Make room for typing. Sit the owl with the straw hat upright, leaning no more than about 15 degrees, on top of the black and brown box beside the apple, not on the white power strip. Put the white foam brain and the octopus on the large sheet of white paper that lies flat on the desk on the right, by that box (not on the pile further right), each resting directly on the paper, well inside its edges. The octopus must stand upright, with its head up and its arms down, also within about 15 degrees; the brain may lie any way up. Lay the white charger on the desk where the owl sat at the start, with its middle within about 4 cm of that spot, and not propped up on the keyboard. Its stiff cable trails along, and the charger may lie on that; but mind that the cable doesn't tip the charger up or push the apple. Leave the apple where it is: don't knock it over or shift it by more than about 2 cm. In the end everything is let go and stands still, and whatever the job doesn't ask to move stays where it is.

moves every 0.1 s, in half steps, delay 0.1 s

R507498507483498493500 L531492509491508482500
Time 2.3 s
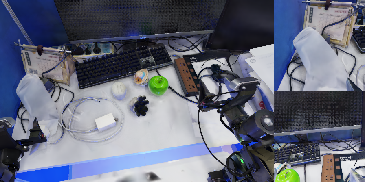C556 R558608335476496597596516524088 L409626311476524594597506524088

R512498514464498484500 L562484518479514466500
R515492519445496479500 L598470530466516448500
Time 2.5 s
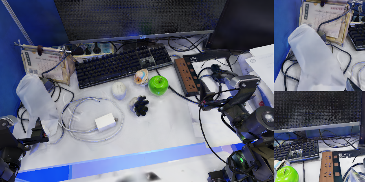C556 R560607337477508597596515522088 L415625313485533593599498517088

R517496521429494474500 L618468537453512440500
R521500520421494473500 L627476539444502442500
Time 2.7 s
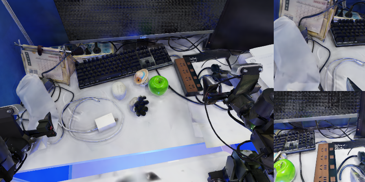C556 R562605340478530593597512519088 L427621317499548588598482511088

R521506518419494475500 L628484537439494450500
R524508514419496477500 L628496535435482461500
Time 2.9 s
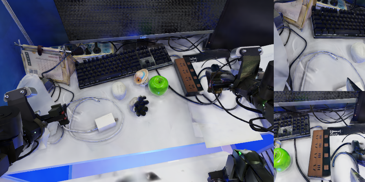C556 R564604343480554581598510518088 L441619321509564576594469515088

R526504512417498476500 L630502533434476469500
R525504506425500478500 L626512533438464482500
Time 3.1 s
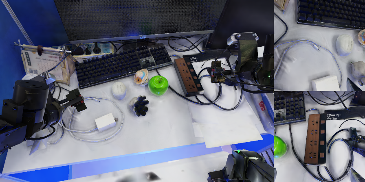C556 R566604346484575564598508516088 L454619325513578561590465526088

R522504500432500479500 L625518530441458490500
R519502495446502481500 L623528530445452501500
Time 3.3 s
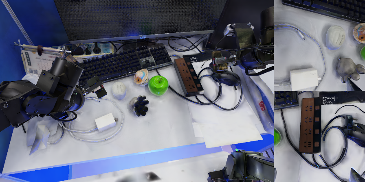C556 R568604348489588546599505514088 L468620329510588546585468542088

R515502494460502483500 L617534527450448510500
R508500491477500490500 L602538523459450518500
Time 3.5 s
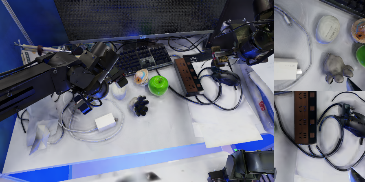C556 R569604349494594535599501513088 L481623334503595532578477559088

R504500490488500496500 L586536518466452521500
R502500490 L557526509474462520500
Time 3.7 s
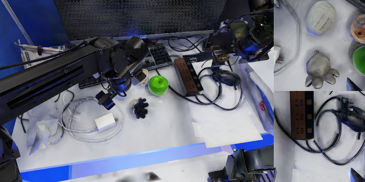C556 R570604348496595531599500513088 L492627337495598522569488571088

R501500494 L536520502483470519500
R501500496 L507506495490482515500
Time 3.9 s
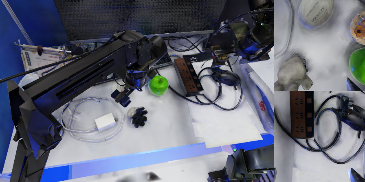C556 R570604348496595531599500513088 L498630338490598515563495578088

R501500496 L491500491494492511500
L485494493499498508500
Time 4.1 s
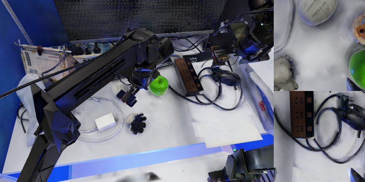C556 R570604348496595530599500513088 L498631338487598513560498580088

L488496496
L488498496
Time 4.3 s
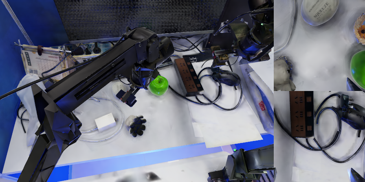C556 R570604348496595530599500513088 L498631338487598512560498580088

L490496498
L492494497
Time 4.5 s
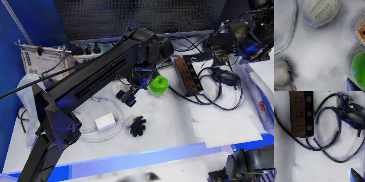C556 R570604348496595530599500513088 L497631338485598512560499580088

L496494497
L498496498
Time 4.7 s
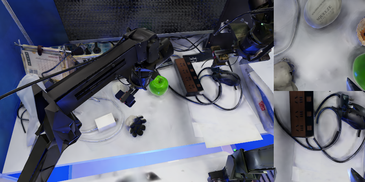C556 R570604348496595530599500513088 L497631337484598512560500580088

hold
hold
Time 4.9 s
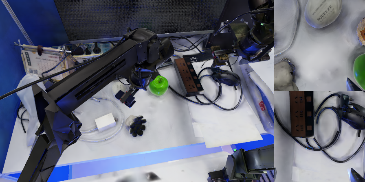C556 R570604348496595530599500513088 L497630337484598513560499580088

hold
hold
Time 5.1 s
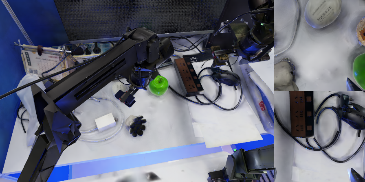C556 R570604348496595530599500513088 L497630337484598513560499580088

hold
L496492473498502500500
L492484448498504502500
L494484426498506500500
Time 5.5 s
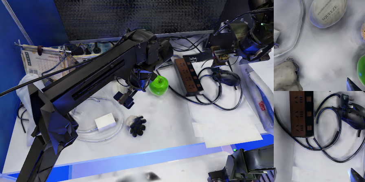C556 R570604348496595530599500513088 L495629332483598511561502579088

L493494420498508500500
L496510439
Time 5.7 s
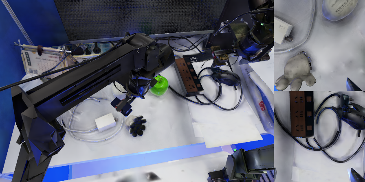C556 R570604348496595530599500513088 L494628324482598511564503577088

L501520458498502500500
L503518482
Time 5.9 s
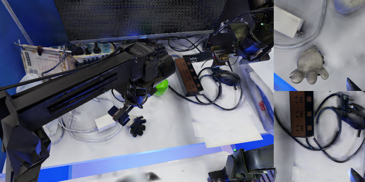C556 R570604348496595530599500513088 L493629319482598511564503576088

L503510494
L504502501
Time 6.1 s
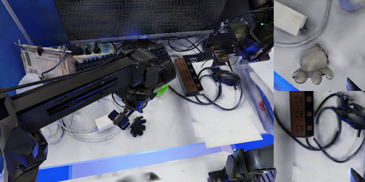C556 R570604348496595530599500513088 L493630319482598511564503576088

hold
hold
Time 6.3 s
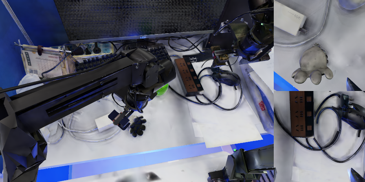C556 R570604348496595530599500513088 L493630319482598511564503576088

hold
L500532500487498482500
L498562502473496465500
L501586504470498459500
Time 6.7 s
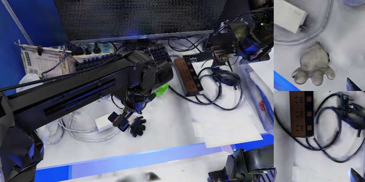C556 R570604348496595530599500513088 L492636318490600503563504578088

L510596504472500459500
L516578499482504471500
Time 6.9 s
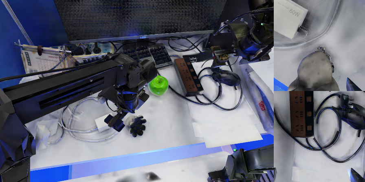C556 R570604348496595530599500513088 L491645318502600493561504579088

L514558502493504483500
L512532500499504494500
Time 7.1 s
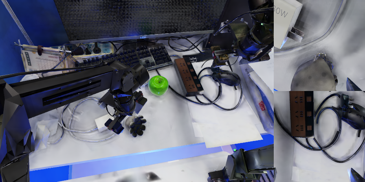C556 R570604348496595530599500513088 L493650318508599491562502579088

L506516499
L504506499
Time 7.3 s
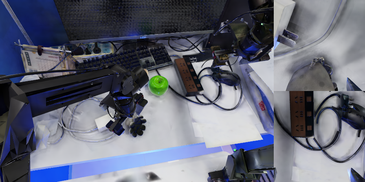C556 R570604348496595530599500513088 L493651318509599491562502579088

L502506498
L502506498
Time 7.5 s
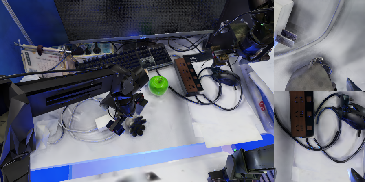C556 R570604348496595530599500513088 L493652318509599491562502578088

L502506498
L502504498
hold
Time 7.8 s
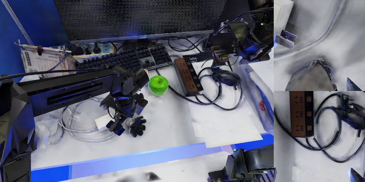C556 R570604348496595530599500513088 L493652318509599490562502578088

hold
hold
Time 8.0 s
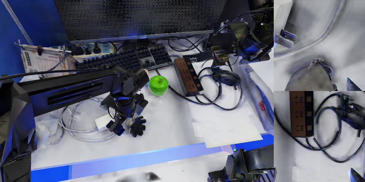C556 R570604348496595530599500513088 L493652318509599490563502578088

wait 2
R484502510508478503500 L500498500500500500460
R469506519515458505500 L500498500500500500460
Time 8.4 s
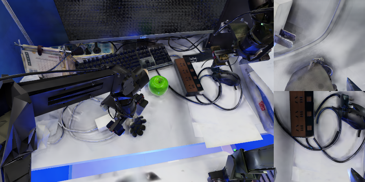C556 R570604348495595530599500517088 L493652318509599490563502578075

R448506534525432510500 L500500500500500500460
R436506542532418515500 L498500498500500500460
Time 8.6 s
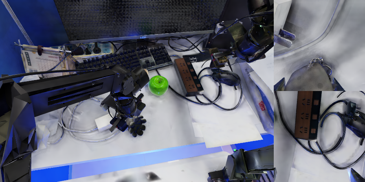C556 R566605350487593534594501534088 L493652318509599490563502578045

R430506545533410522500 L498500498500500500460
R428506545528408525500 L498500500500500500460
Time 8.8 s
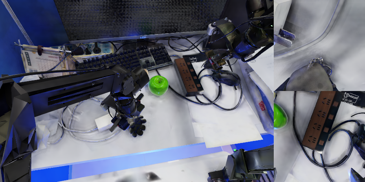C556 R559606354471588537581502559088 L493652318509599490563502578043

R428506543526406528500 L500466500507500493460
R427502539523406530500 L500432500515500484460
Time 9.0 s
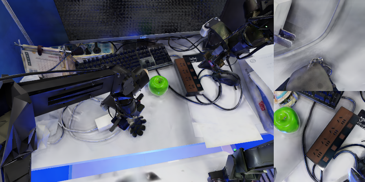C556 R554608358454583532561503579088 L493651318510599491563501578043

R432500532519414533500 L517396505531514473490
R437500524513420532500 L535382508542530466490
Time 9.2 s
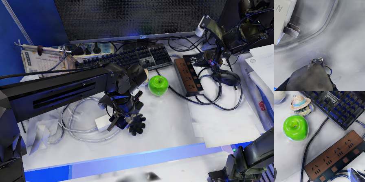C556 R548608363439577522537503593088 L494642318518598499564490576043

R449498514508436528500 L557414509547552471490
R459496505504452523500 L571450513550566478490
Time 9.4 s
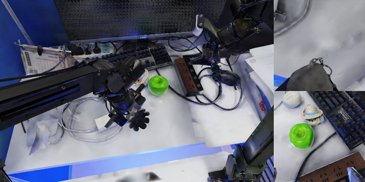C556 R544609365430571509516502599088 L499631319529595510572472563043

R474492496501474516500 L579482513553574488490
R487492492500488510500 L582486517556574491490
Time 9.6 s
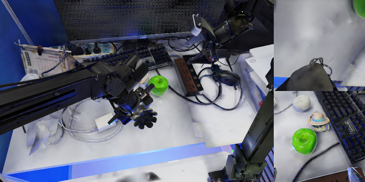C556 R541610366427568503505501600088 L506630318536592515583461540043

R493490493499496506500 L586486520560574491490
R492492497499500506500 L586492520562572494490
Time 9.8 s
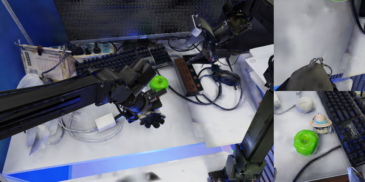C556 R541609366427568502504501600088 L514629319543588521588454512043

R492494497497500508500 L590492519565568496490
R493496495497500508500 L594490519568566495490
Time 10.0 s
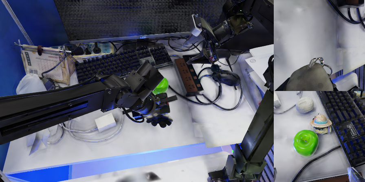C556 R541609365426568502504501600088 L522629320549583526587453484043

R494496497 L600488520572562493490
L602484523575560490490
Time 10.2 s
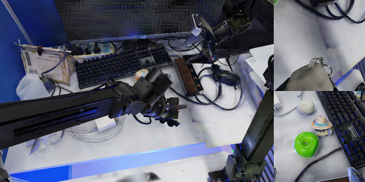C556 R540609365425566502504502600088 L531629320556577531580458458043

L614478522579554486490
L622474522582548481490
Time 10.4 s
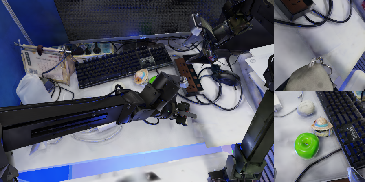C556 R540608365425566502504502600088 L541630321565567536569468435043

L636466522582538471490
L646456524582530459490
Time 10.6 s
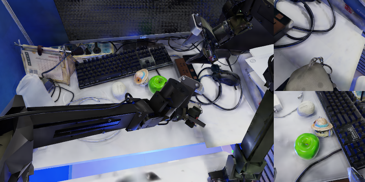C556 R540608365425566502504502600088 L553630322574555539557481420043

L638468524573520451490
L624484522563512449490
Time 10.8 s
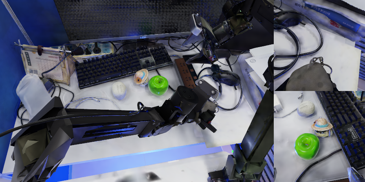C556 R540608365425566502504502600088 L567630323584535542548493412043

L578518519543506458490
L538538514528502466490
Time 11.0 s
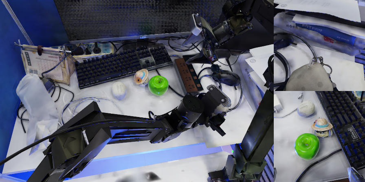C556 R540608365425566502504502600088 L576635325588519544545499410043

L514530512516500476490
L507514509511498484490
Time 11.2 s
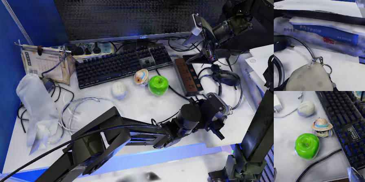C556 R540608365425566502504502600088 L577642325589513544545501411043

L503488507506498487490
L501482504506500491490
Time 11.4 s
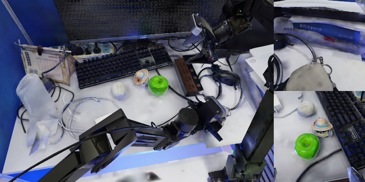C556 R540608365425566502504502600088 L577642326589510545545501411043

L501482504503500492490
L499484504503500494490
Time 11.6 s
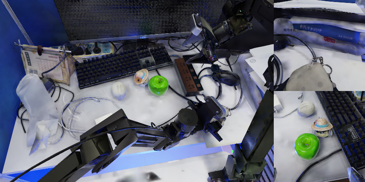C556 R540608365425566502504502600088 L577642326589510545545501411043

L499484504503500494490
L499484504503500494490
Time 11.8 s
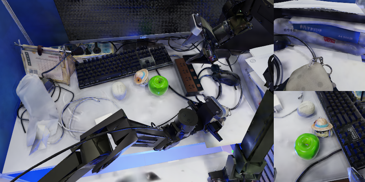C556 R540608365425566502504502600088 L577642326589509545545501411043

L499486504
L500490502
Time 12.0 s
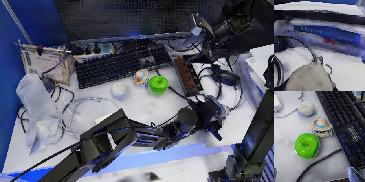C556 R540608365425566502504502600088 L577641326589508545545501411043

L502492500
L502496500
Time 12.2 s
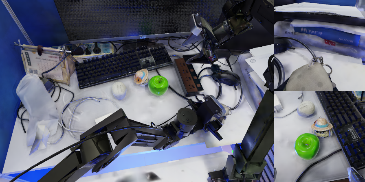C556 R540608365425566502504502600088 L577641326589508545545501411043

L500496500
hold
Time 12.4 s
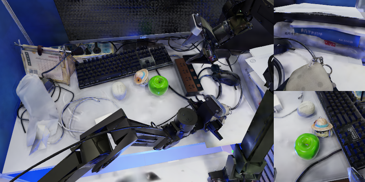C556 R540608365425566502504502600088 L577640326589507545545501411043

hold
hold
L500500500500498500538
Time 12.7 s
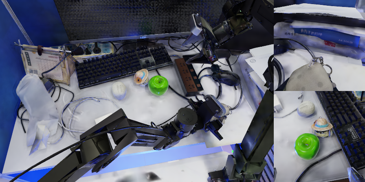C556 R540608365425566502504502600088 L577640326589507545545501411043

L500500500500500500538
L500500500500500500532
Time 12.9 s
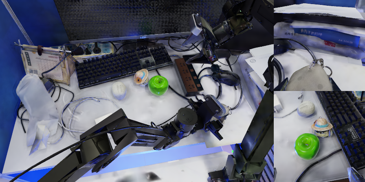C556 R540608365425566502504502600088 L577640326589507545545501411068

L500500500500500500512
hold
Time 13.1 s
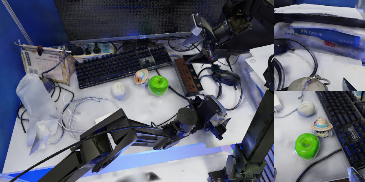C556 R540608365425566502504502600088 L577640326589507545545501411080

hold
hold
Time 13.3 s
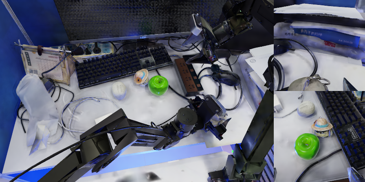C556 R540608365425566502504502600088 L577640326589507545545501411080

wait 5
L482476489497500506500
L463452480494500511500
L447422475494500513500
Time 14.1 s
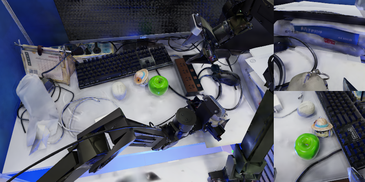C556 R540608365425566502504502600088 L574637325589511544545501410080

L440418472493500515500
L415438476488500524500
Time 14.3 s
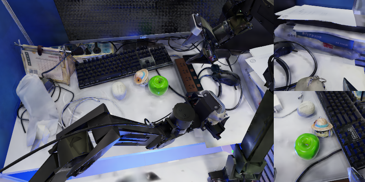C556 R540608365425566502504502600088 L568627322589514544544501410080

L394454481483498532500
R488504502505486493500 L370470491479498539500
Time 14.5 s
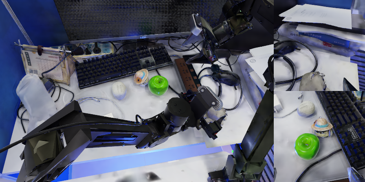C556 R540608365425566502504502600088 L558621320587524544545501411080

R473508502510472485500 L357486495479500543500
R457518501519450471500 L349504492476502547500
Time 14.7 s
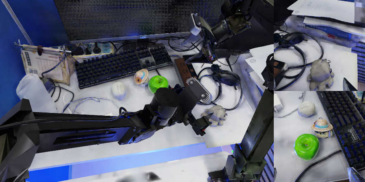C556 R538609366426567498496499600088 L545617320583536543546501411080

R451522502524436461500 L348512490476504549500
R447526502533428459500 L346524489476504549500
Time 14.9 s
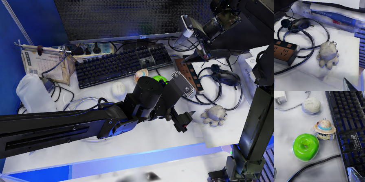C556 R532610367435575490476493597088 L530616320577550540546502411080

R451528500539426460500 L344534487474504546500
R455528505545424461500 L344548485474504546500
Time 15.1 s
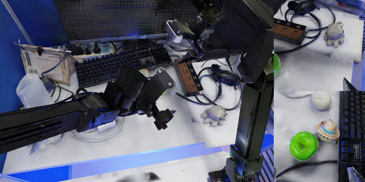C556 R526613366447583485453486587088 L516617320569562537545502411080

R454530509548422463500 L347554483474504546500
R454534511546418467500 L349560482474504546500
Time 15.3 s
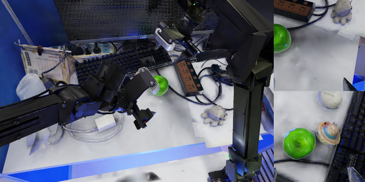C556 R521616366460590485431481570088 L501620320560573532545502411080

R453536515544416469500 L349562482475504545500
R455540517541414470500 L363560482477506541500
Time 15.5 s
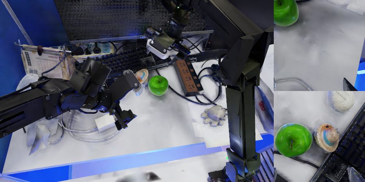C556 R515619366471595488414480546088 L487625320549582527545503411080

R454542519539414474500 L378556480478506537500
R456542519533422481500 L406544481483506528500
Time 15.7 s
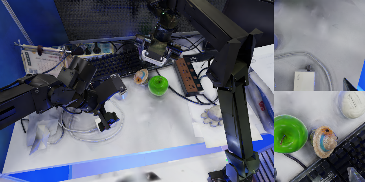C556 R510623367481598492403483519088 L475630319540589522544502410080

R460542520529430484500 L426536484486504522500
R471534518518446487500 L461522488490502513500
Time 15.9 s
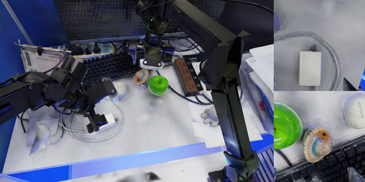C556 R506628368486599496401486495088 L468633318535592519543502410080

R480528513510458487500 L484512489493502507500
R494514509506478491500 L493510491493502503500
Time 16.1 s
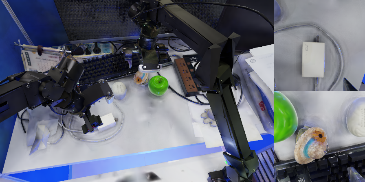C556 R503631369488599496403488481088 L467633318533592518543503410080

R505502505503490492500 L495510491493500503500
R507496505505498495500 L495508491493500503500
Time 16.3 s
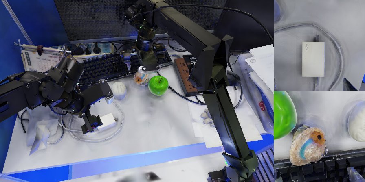C556 R502632369489599496403489477088 L466633318533593518542503409080

R507496505505500495500 L496508489493500503500
R507496505505500497500 L497506491
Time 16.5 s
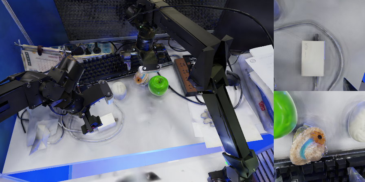C556 R503632369490599495403489477088 L466634317533593517542502409080

R505494505 L499502496
R503496505
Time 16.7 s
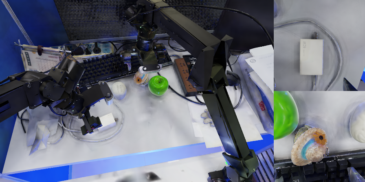C556 R503632369491600496403490477088 L466634317532593516542501409080

R501494504
R502496502
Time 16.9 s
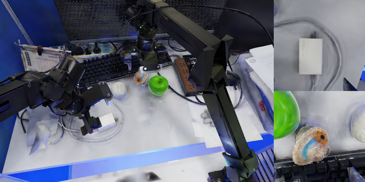C556 R503632369491600497403491477088 L466634317532593516542501409080

hold
hold
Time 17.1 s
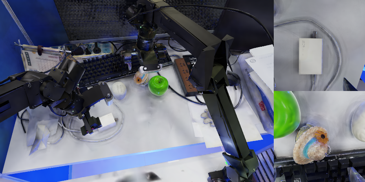C556 R503631370491600497403491477088 L466634317532593516542501409080

hold
hold
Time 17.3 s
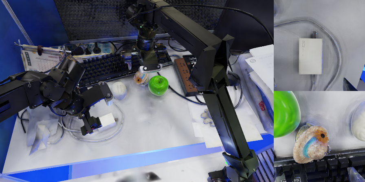C556 R503631370491600497403491477088 L466634317532593516542501409080

R498530500499506494500
R496560497500512488500
R494586499500512486500
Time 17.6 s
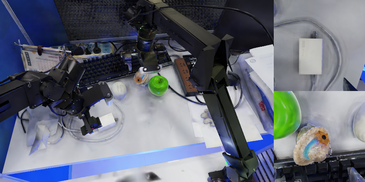C556 R504636369495600497402494479088 L466634317532593516542501409080

R494596501500508486500
R497580506501506492500
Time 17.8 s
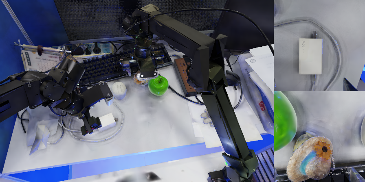C556 R503644369499600498402499481088 L466634317532593516542501409080

R499560504
R499530504
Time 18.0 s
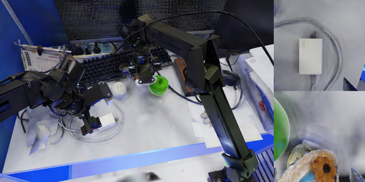C556 R503650369501600498402500482088 L466634317532593516542501409080

R500514502
R500506502
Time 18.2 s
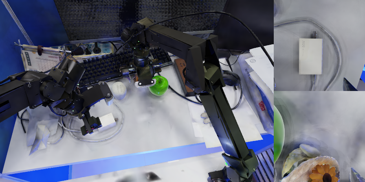C556 R503651369500600498402500482088 L466634317532593516542501409080

hold
hold
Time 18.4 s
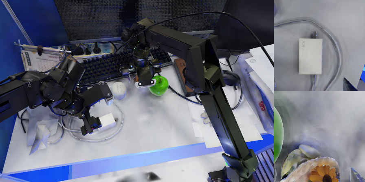C556 R503651369500600499402500482088 L466634317532593516542501409080

hold
hold
hold
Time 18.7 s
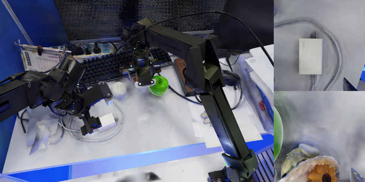C556 R503651369500600499402500483088 L466634317532593516542501409080

hold
hold
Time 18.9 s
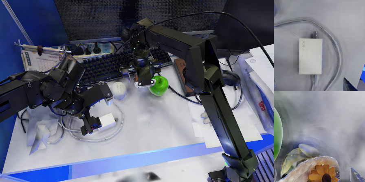C556 R503652369500600498401500483088 L466634317532593516542501409080

hold
hold
R500500498498500498460
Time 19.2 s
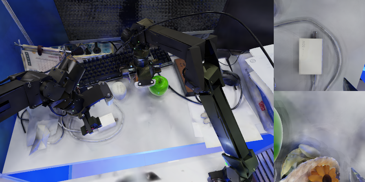C556 R503652369500600498401500483088 L466634317532593516542501409080

R500500498498500498460
R500500498500498500460
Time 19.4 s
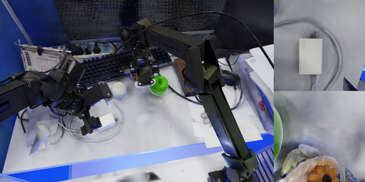C556 R503652369501600498401501483056 L466634317532593516542501409080

R500500498500498500460
R498498500500500500460
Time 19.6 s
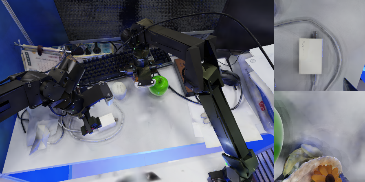C556 R503652369501600498401501483055 L466634317532593516542501409080

R498496500500500500460
R498498500500500500460
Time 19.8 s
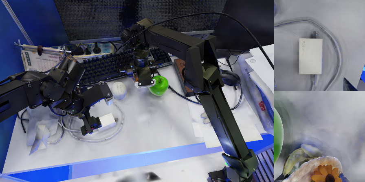C556 R503652369501600498401501483055 L466634317532593516542501409080

hold
hold
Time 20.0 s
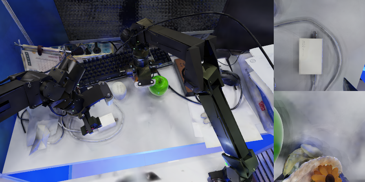C556 R503652369501600498401501483055 L466634317532593516542501409080

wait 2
R500468500
R500438500
R508400499502504502490
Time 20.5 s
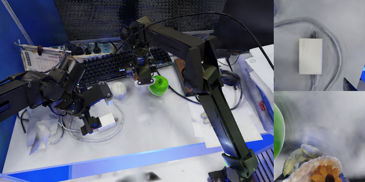C556 R502646370501600499401500483055 L466634317532593516542501409080

R517380497504510503490
R557400499502540502490
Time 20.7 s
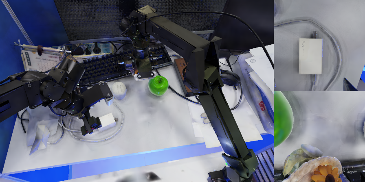C556 R503635370499600501401499485055 L466634317532593516542501409080

R591430501498568502490
R610466508494586499490
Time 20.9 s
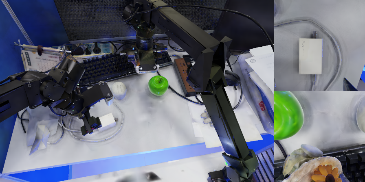C556 R510628370500600500400500503055 L466634317532593516542501409080

R610486510492590499490
R604496507494588501490
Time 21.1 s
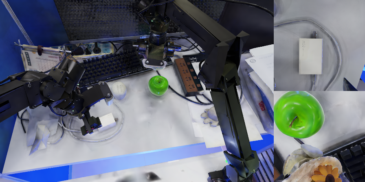C556 R522626371501600498405502531055 L466634317532593516542501409080

R600496508498588502490
R599494512504590503490
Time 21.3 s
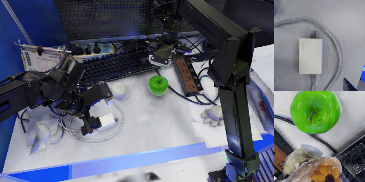C556 R532627371502600496417504556055 L466634317532593516542501409080

R599494514504590503490
R597512514503586505490
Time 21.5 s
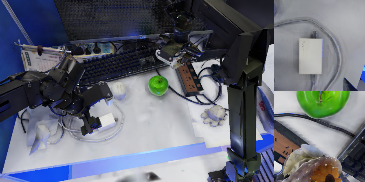C556 R542626372501600496436504577055 L466634317532593516542501409080

R593530511503584505490
R555560509504556503490
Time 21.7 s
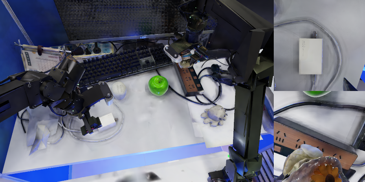C556 R552629373500600495459504591055 L466634317532593516542501409080

R518578511504526503490
R496572510504508503490
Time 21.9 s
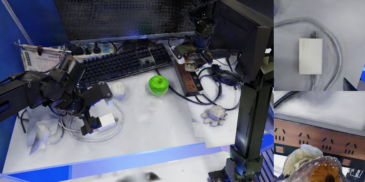C556 R554637373500600495469505595055 L466634317532593516542501409080

R496556510506504503490
R497530508
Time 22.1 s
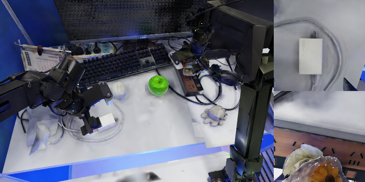C556 R554642373500600496470504595055 L466634317532593516542501409080

R497510508
R497502506
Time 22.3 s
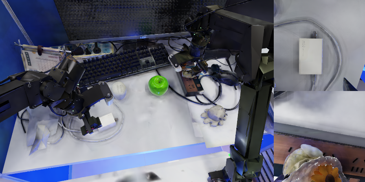C556 R554644373500600497470503595055 L466634317532593516542501409080

R497502504
R497502504
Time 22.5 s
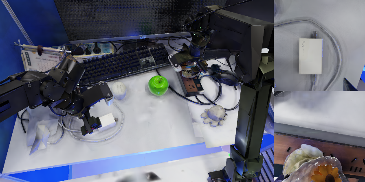C556 R554644374500600497470503595055 L466634317532593516542501409080

R497500504
hold
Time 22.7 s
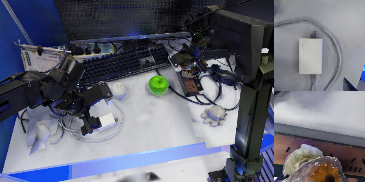C556 R554644374500600498470502595055 L466634317532593516542501409080

hold
hold
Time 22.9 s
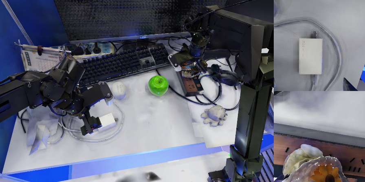C556 R554644374500600498470502595055 L466634317532593516542501409080

hold
hold
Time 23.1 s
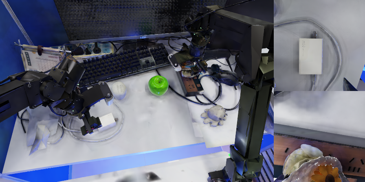C556 R554644374499600498470502595055 L466634317532593516542501409080

R500502500498500502535
R498500500498500502535
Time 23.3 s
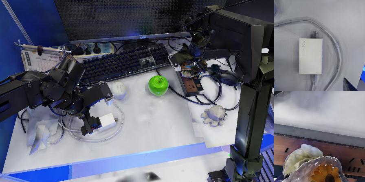C556 R554644374499600498470502596060 L466634317532593516542501409080

R500500498500498500528
R500500498500498500508
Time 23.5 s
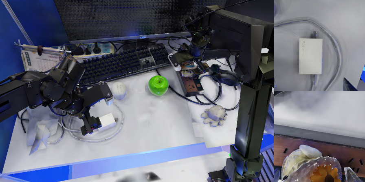C556 R554644374498600498471502596087 L466634317532593516542501409080

hold
hold
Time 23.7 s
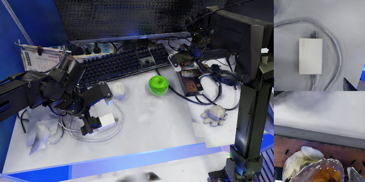C556 R554644374498600497471502596088 L466634317532593516542501409080

hold
hold
hold
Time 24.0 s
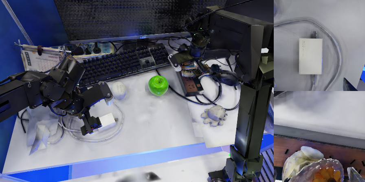C556 R554644374498600497470502595088 L466634317532593516542501409080

R500462500
R500426500
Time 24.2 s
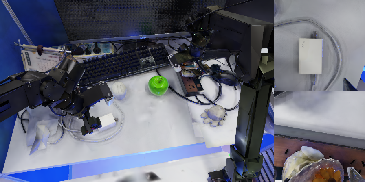C556 R554642374498600498470502595088 L466634317532593516542501409080

R485396493498510500500
R468388483496520501500
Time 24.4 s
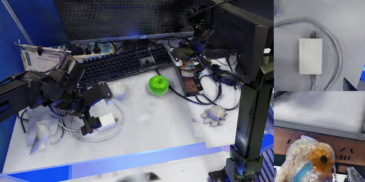C556 R553632376498600500471499596088 L466634317532593516542501409080

R419432465493550505500
R378480452490574511500
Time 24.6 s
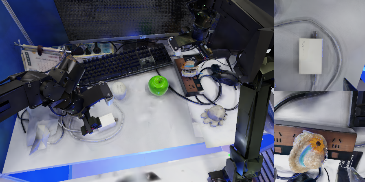C556 R547622374497600501482499598088 L466634317532593516542501409080

R352504450494590513500
R353504456498598514500
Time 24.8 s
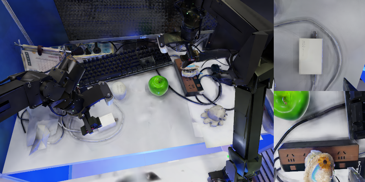C556 R532623369494600499506502600088 L466634317532593516542501409080

R356504465504600513500
R355506467506600513500
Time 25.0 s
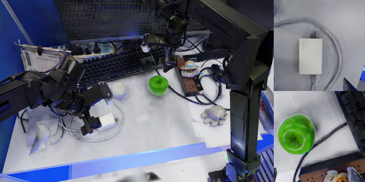C556 R519623365491600502534501594088 L466634317532593516542501409080

R355516467508600511500
R359526471509600509500
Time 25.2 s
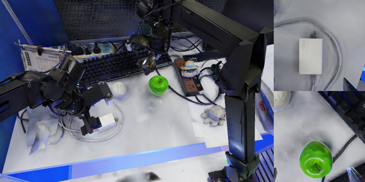C556 R504623361489599507559501580088 L466634317532593516542501409080

R374542478509592508500
R388548480509584506500
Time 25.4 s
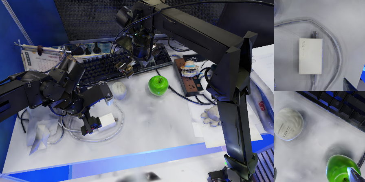C556 R491627357490599512579501562088 L466634317532593516542501409080

R418542491508566503500
R440534496508550503500
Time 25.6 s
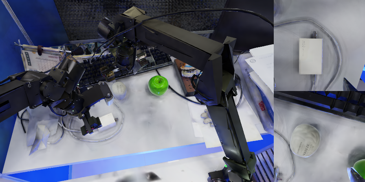C556 R482631355492598516590500544088 L466634317532593516542501409080

R475518504506530501500
R492508509506514499500
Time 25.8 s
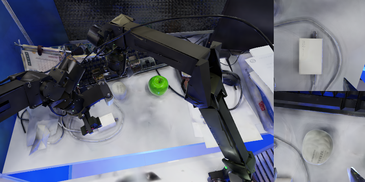C556 R479633354493598518594500535088 L466634317532593516542501409080

R500504510504506499500
R501504508
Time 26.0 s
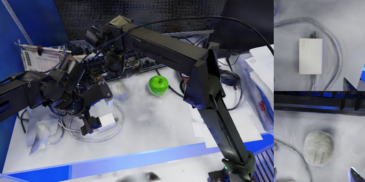C556 R479633355493598518594500534088 L466634317532593516542501409080

R501504508
R501506508
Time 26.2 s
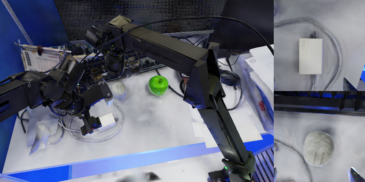C556 R479633355493598519594500533088 L466634317532593516542501409080

R501506506
R499502504
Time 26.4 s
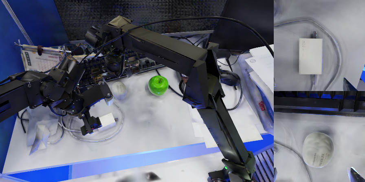C556 R479633355494598519594499533088 L466634317532593516542501409080

hold
hold
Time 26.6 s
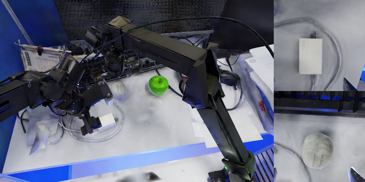C556 R479633355494598520595499533088 L466634317532593516542501409080

hold
R506530501488504496500 L518524513
R510558502475508492500 L534548526
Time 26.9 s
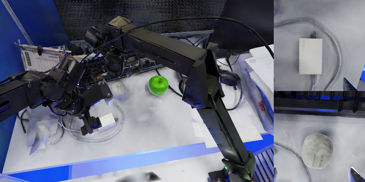C556 R479634356494598519595499532088 L467636317532594515542500409080

R513584494465508488500 L530576525
R512590488465504488500 L518590517
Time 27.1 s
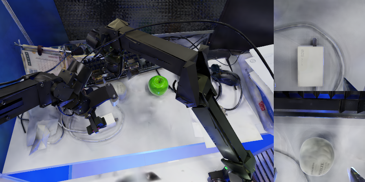C556 R480643357499600509596498529088 L470642320532594515541500409080

R505568485479500495500 L507574509
R500546486488500498500 L505552509
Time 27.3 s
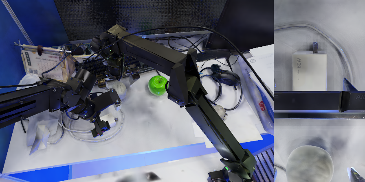C556 R481651356502600501596497528088 L471651320531594514541500409080

R495518493 L503522509
R495508495 L501510504
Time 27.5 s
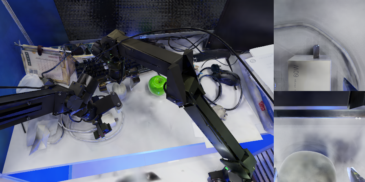C556 R481653356502600501596498528088 L471654320532594515541500409080

R499502494
R499500494
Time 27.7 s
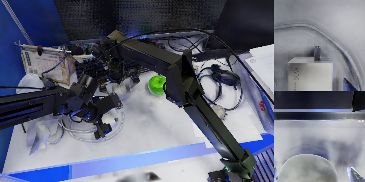C556 R481653356502600501596498528088 L471654321532593515542501409080

R499500494
R499500494
R499500496
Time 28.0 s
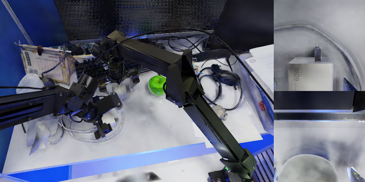C556 R481653356502600500596498528088 L471654321532593516542501409080

hold
hold
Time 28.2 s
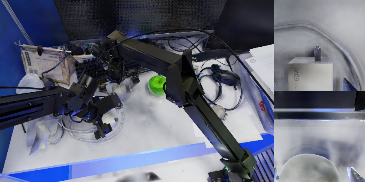C556 R481653356502600500596498528088 L471654321532593516542501409080

hold
hold
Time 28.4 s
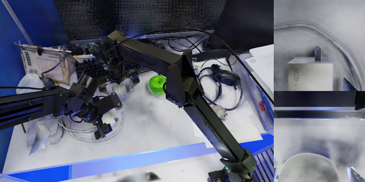C556 R481653356502600500596498528088 L471654321532593516542501409080

hold
R500500498500500500460 L500500500500498500460
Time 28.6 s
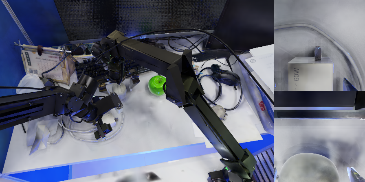C556 R481653356502600500596498528088 L471654321532593516542501409080

R500500500500500500460 L500500500500498500460
R500500500500500502460 L500500500500500500460
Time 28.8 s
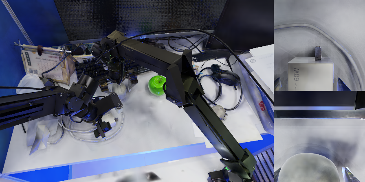C556 R481653355502600499596498528055 L471654321532593516543501410048

R500500500500500502460 L500498500500500500460
R500498500502500500460 L500498500500500500460
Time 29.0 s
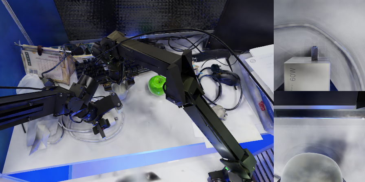C556 R481654355502600499596498528048 L471654321532593516543501410042

R500498500500500500460 L500500500500500500460
R500498500500500500460 L500498500500500500460
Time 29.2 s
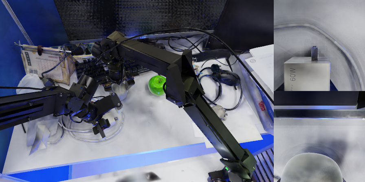C556 R481654355502600499596498528048 L471654321532593516543501410042

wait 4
R500464500502500502490
R500428500504500503490
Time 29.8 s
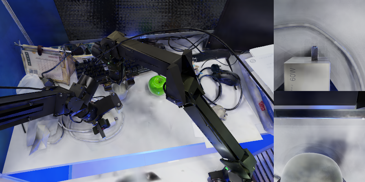C556 R481652355502600499596498528048 L471654321532594516543501410042

R512384498507498507490
R528362492509496509490
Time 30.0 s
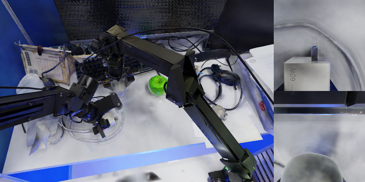C556 R481643355500600501596500528048 L471654321532594516543501410042

R572384479502494502490
R610418469495492493490
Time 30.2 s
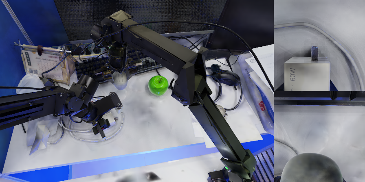C556 R486629354497600504595502530048 L471654321532594516543501410042

R634464461493488491490 L500484500
R640488462495486495490 L500466500
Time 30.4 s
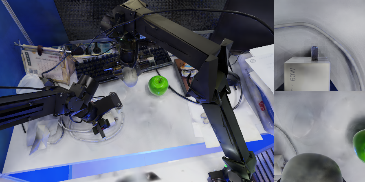C556 R499625349501600499595499532048 L471654320531594515543500410042

R635498467500486500490 L507442509
R632500471504484503490 L512430516
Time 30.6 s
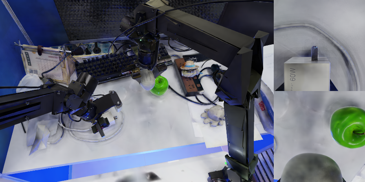C556 R513624345502600498594499535048 L471649321531594515543501410042

R633500469504484503490 L527438535500498498490
R633498467504484503490 L536452550
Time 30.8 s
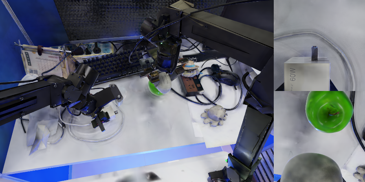C556 R527624341502600499592499539048 L473641324532593517543501410042

R633500465502484502490 L544478564498496500490
R635502465502482502490 L548496567498494502490
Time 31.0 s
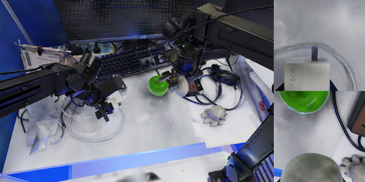C556 R540623337501600499591500542048 L477638331532593517544501410042

R636502463502482500490 L547502562
R636502463502482500490 L543502560498496500490
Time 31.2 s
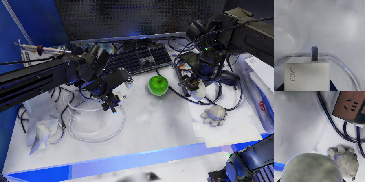C556 R554623333501600500589500545048 L482639337531594517545501411042

R636502461500480502490 L536500550
R636504459498480502490 L532502542500496498490
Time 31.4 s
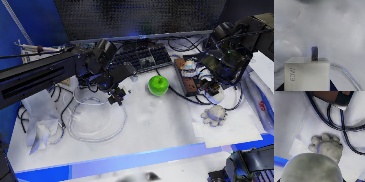C556 R568623330500600501588500548048 L485639343531594517546501411042

R630518460498478502490 L525502530
R624530461498478502490 L520500526
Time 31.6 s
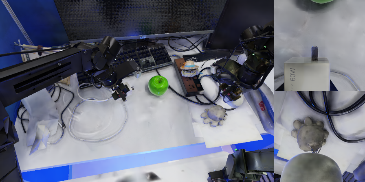C556 R581624325500600500586500551048 L488639346531593517547500412042

R589564476500482502490 L512500516
R556592489502484500490 L507500505
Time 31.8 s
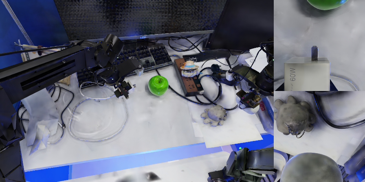C556 R591628322500600499584501554048 L489639348531593517547500412042

R526606500502490500490 L504500501
R513606508504494501490 L504500503
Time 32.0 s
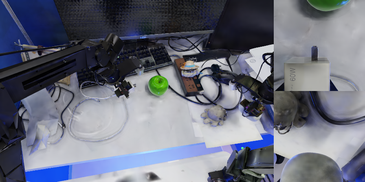C556 R593639320499600498582502557048 L489639348531594517547500412042

R504586511 L504498503
R502566511 L504498503
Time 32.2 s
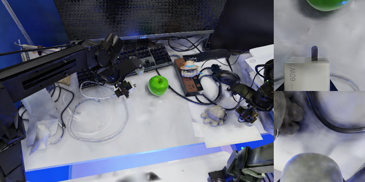C556 R594648320499600498581502558048 L489639348531594517547500412042

R502534511 L504500501
R501514506
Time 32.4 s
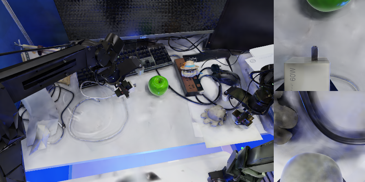C556 R594652321500600499581501558048 L489639348531593517547500412042

R499504504
R498504502
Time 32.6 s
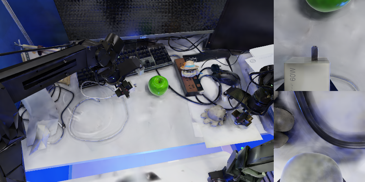C556 R594652321500600500581500558048 L489639348531593517547500412042

R498504502
R498504502
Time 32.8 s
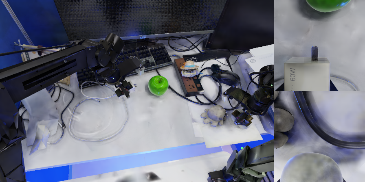C556 R594652321500600500581500558048 L489639348531593517547500412042

hold
hold
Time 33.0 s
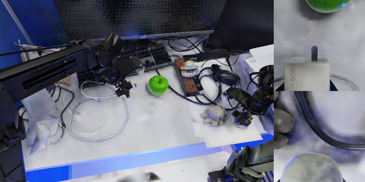C556 R594652321499600500581501558048 L489639348531593517547501412042

hold
hold
R500500500500500500528 L520500528498496500490
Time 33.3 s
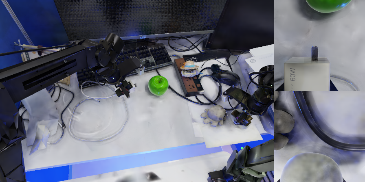C556 R594652321499600500581501558048 L489639348531593517547501412042

R500500500500500500528 L540500555498492502490
R500500500500500500523 L560506581500488502490
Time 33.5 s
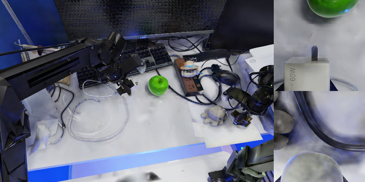C556 R594652321499600500581501558070 L493639354532593518549500413042

L568512592498486502490
R500474500 L546544564498490502490
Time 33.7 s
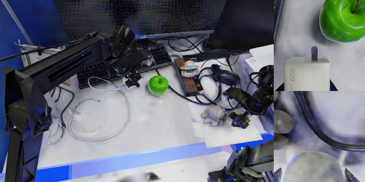C556 R594652321499600500581501558074 L501640364531593520552501415042

R500448500 L516574527495494503490
R498424498 L501566508
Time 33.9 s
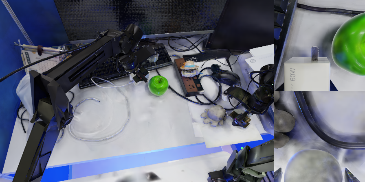C556 R594648322499600501581500558074 L503648366529594518554499416042

R497416493 L500546510
R490406488505500507500 L501516508
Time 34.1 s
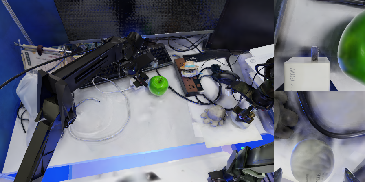C556 R594640323500600501581500559074 L503653366529594517554499416042

R484398485512500512500 L501500508
R474402486519500519500 L497496506
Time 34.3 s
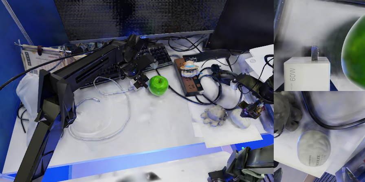C556 R594630322497600506581499558074 L504654367530594518554499416042

R470412485522500524500 L495496503
R472432487519498521500 L495496503
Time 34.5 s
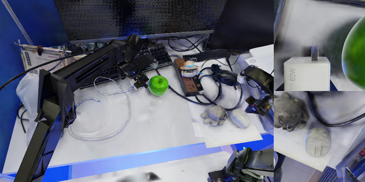C556 R592621321490599514582500557074 L504654367530594518554499416042

R477448490516498517500 L495496503
R485474495509498509500 L496496501
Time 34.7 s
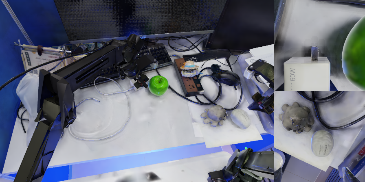C556 R590616321485597519582501558074 L504654367530594518554499416042

R492490497 L496496501
R496498497 L498498502
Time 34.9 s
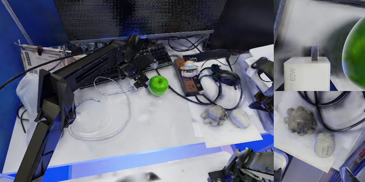C556 R589615320484596521582501558074 L504654367530594518555499416042

R496498499
R496498499
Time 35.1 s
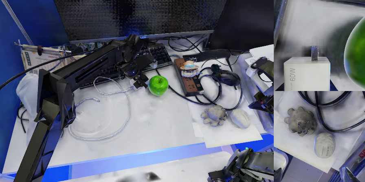C556 R589615320484596521581501558074 L503654367529594519555500416042

hold
hold
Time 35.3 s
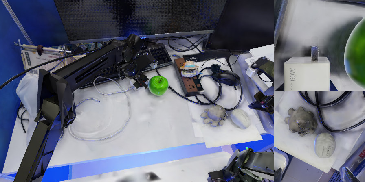C556 R589614320484596521581501558074 L503654367529594519555500416042

hold
hold
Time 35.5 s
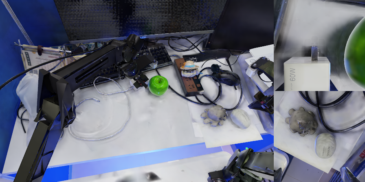C556 R589614320483596521581501558074 L503654367529594519555500416042

hold
L500498500500500500517
L502498500500500500517
L502498500500500500514
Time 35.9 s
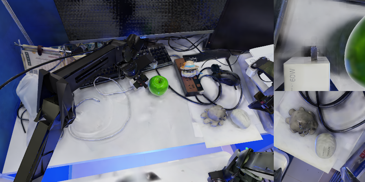C556 R589614320483596521581501558074 L503653367529594519555500416056

L500502498
L499506496
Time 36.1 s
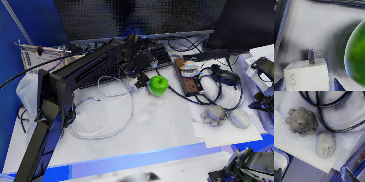C556 R589614320483596521581501558074 L503653367529594519555500416057

L501504496
L500506498
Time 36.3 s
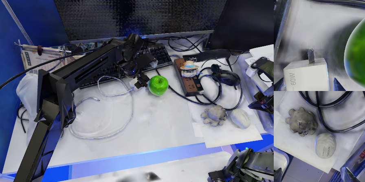C556 R589614320484596521581501558074 L503653367529594519555500416057

L500504498
L498504498
L499476496
L499448496
L489416490505500497500
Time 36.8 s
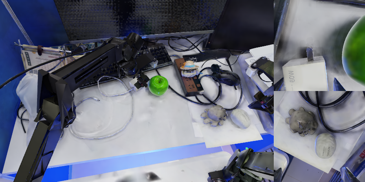C556 R589614320484596521581501558074 L503649367529594519555500416057

L477402482505500493500
L465404478508500487500
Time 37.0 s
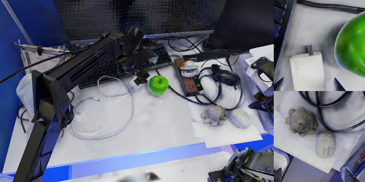C556 R589614320484596521581501558074 L502640365530593521555501416057

L459412477511500484500
L466434484511502484500
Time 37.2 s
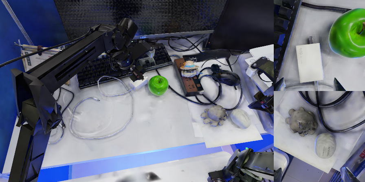C556 R589614320484596521581501558074 L497632362533591523556500417057

L479448491510502485500
L494472497506502491500
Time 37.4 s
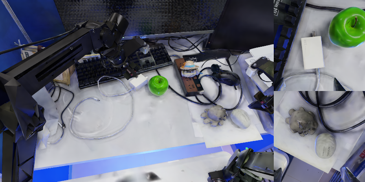C556 R589614320484596521581501558074 L494627361537589526556501417057

L500488500
L504496503
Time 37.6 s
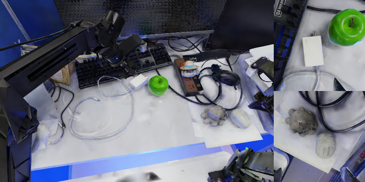C556 R589614320484596521581501558074 L494626361538589526556501417057

L504496503
L504494503
L504496503
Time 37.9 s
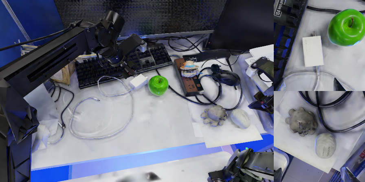C556 R589614320484596521581501558074 L494626361538589526556501417057

L502496502
hold
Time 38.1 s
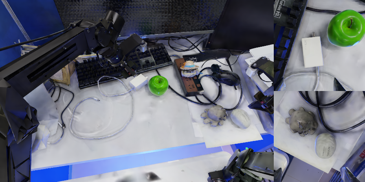C556 R589614320484596521581501558074 L494626361539588526555500417057

hold
hold
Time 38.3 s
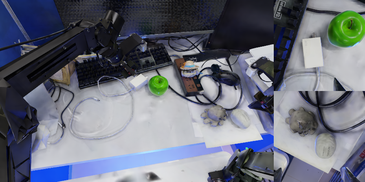C556 R589614320484596521581501558074 L494626361539588526555500417057

hold
hold
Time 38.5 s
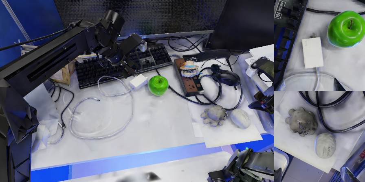C556 R589614320484596521581501558074 L494626361539588526555500417057

hold
hold
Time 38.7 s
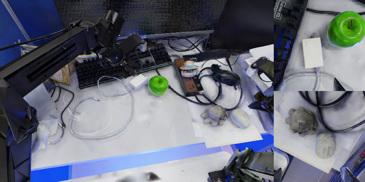C556 R589614320484596521581501558074 L494626361539588527555501417057

hold
hold
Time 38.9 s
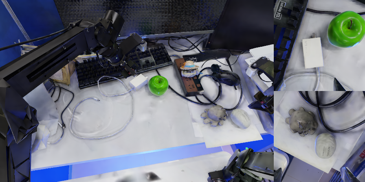C556 R589614320484596521581501558074 L494626361539588526555500417057

hold
hold
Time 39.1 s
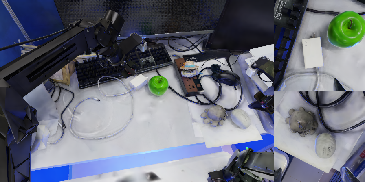C556 R589614320484596521581501558074 L494626361539588526555500417057

hold
hold
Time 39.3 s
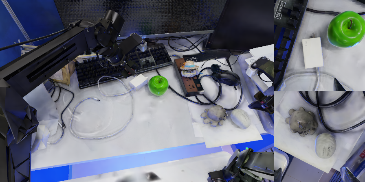C556 R589614320484596521581501558074 L494626361539588526555500417057

done
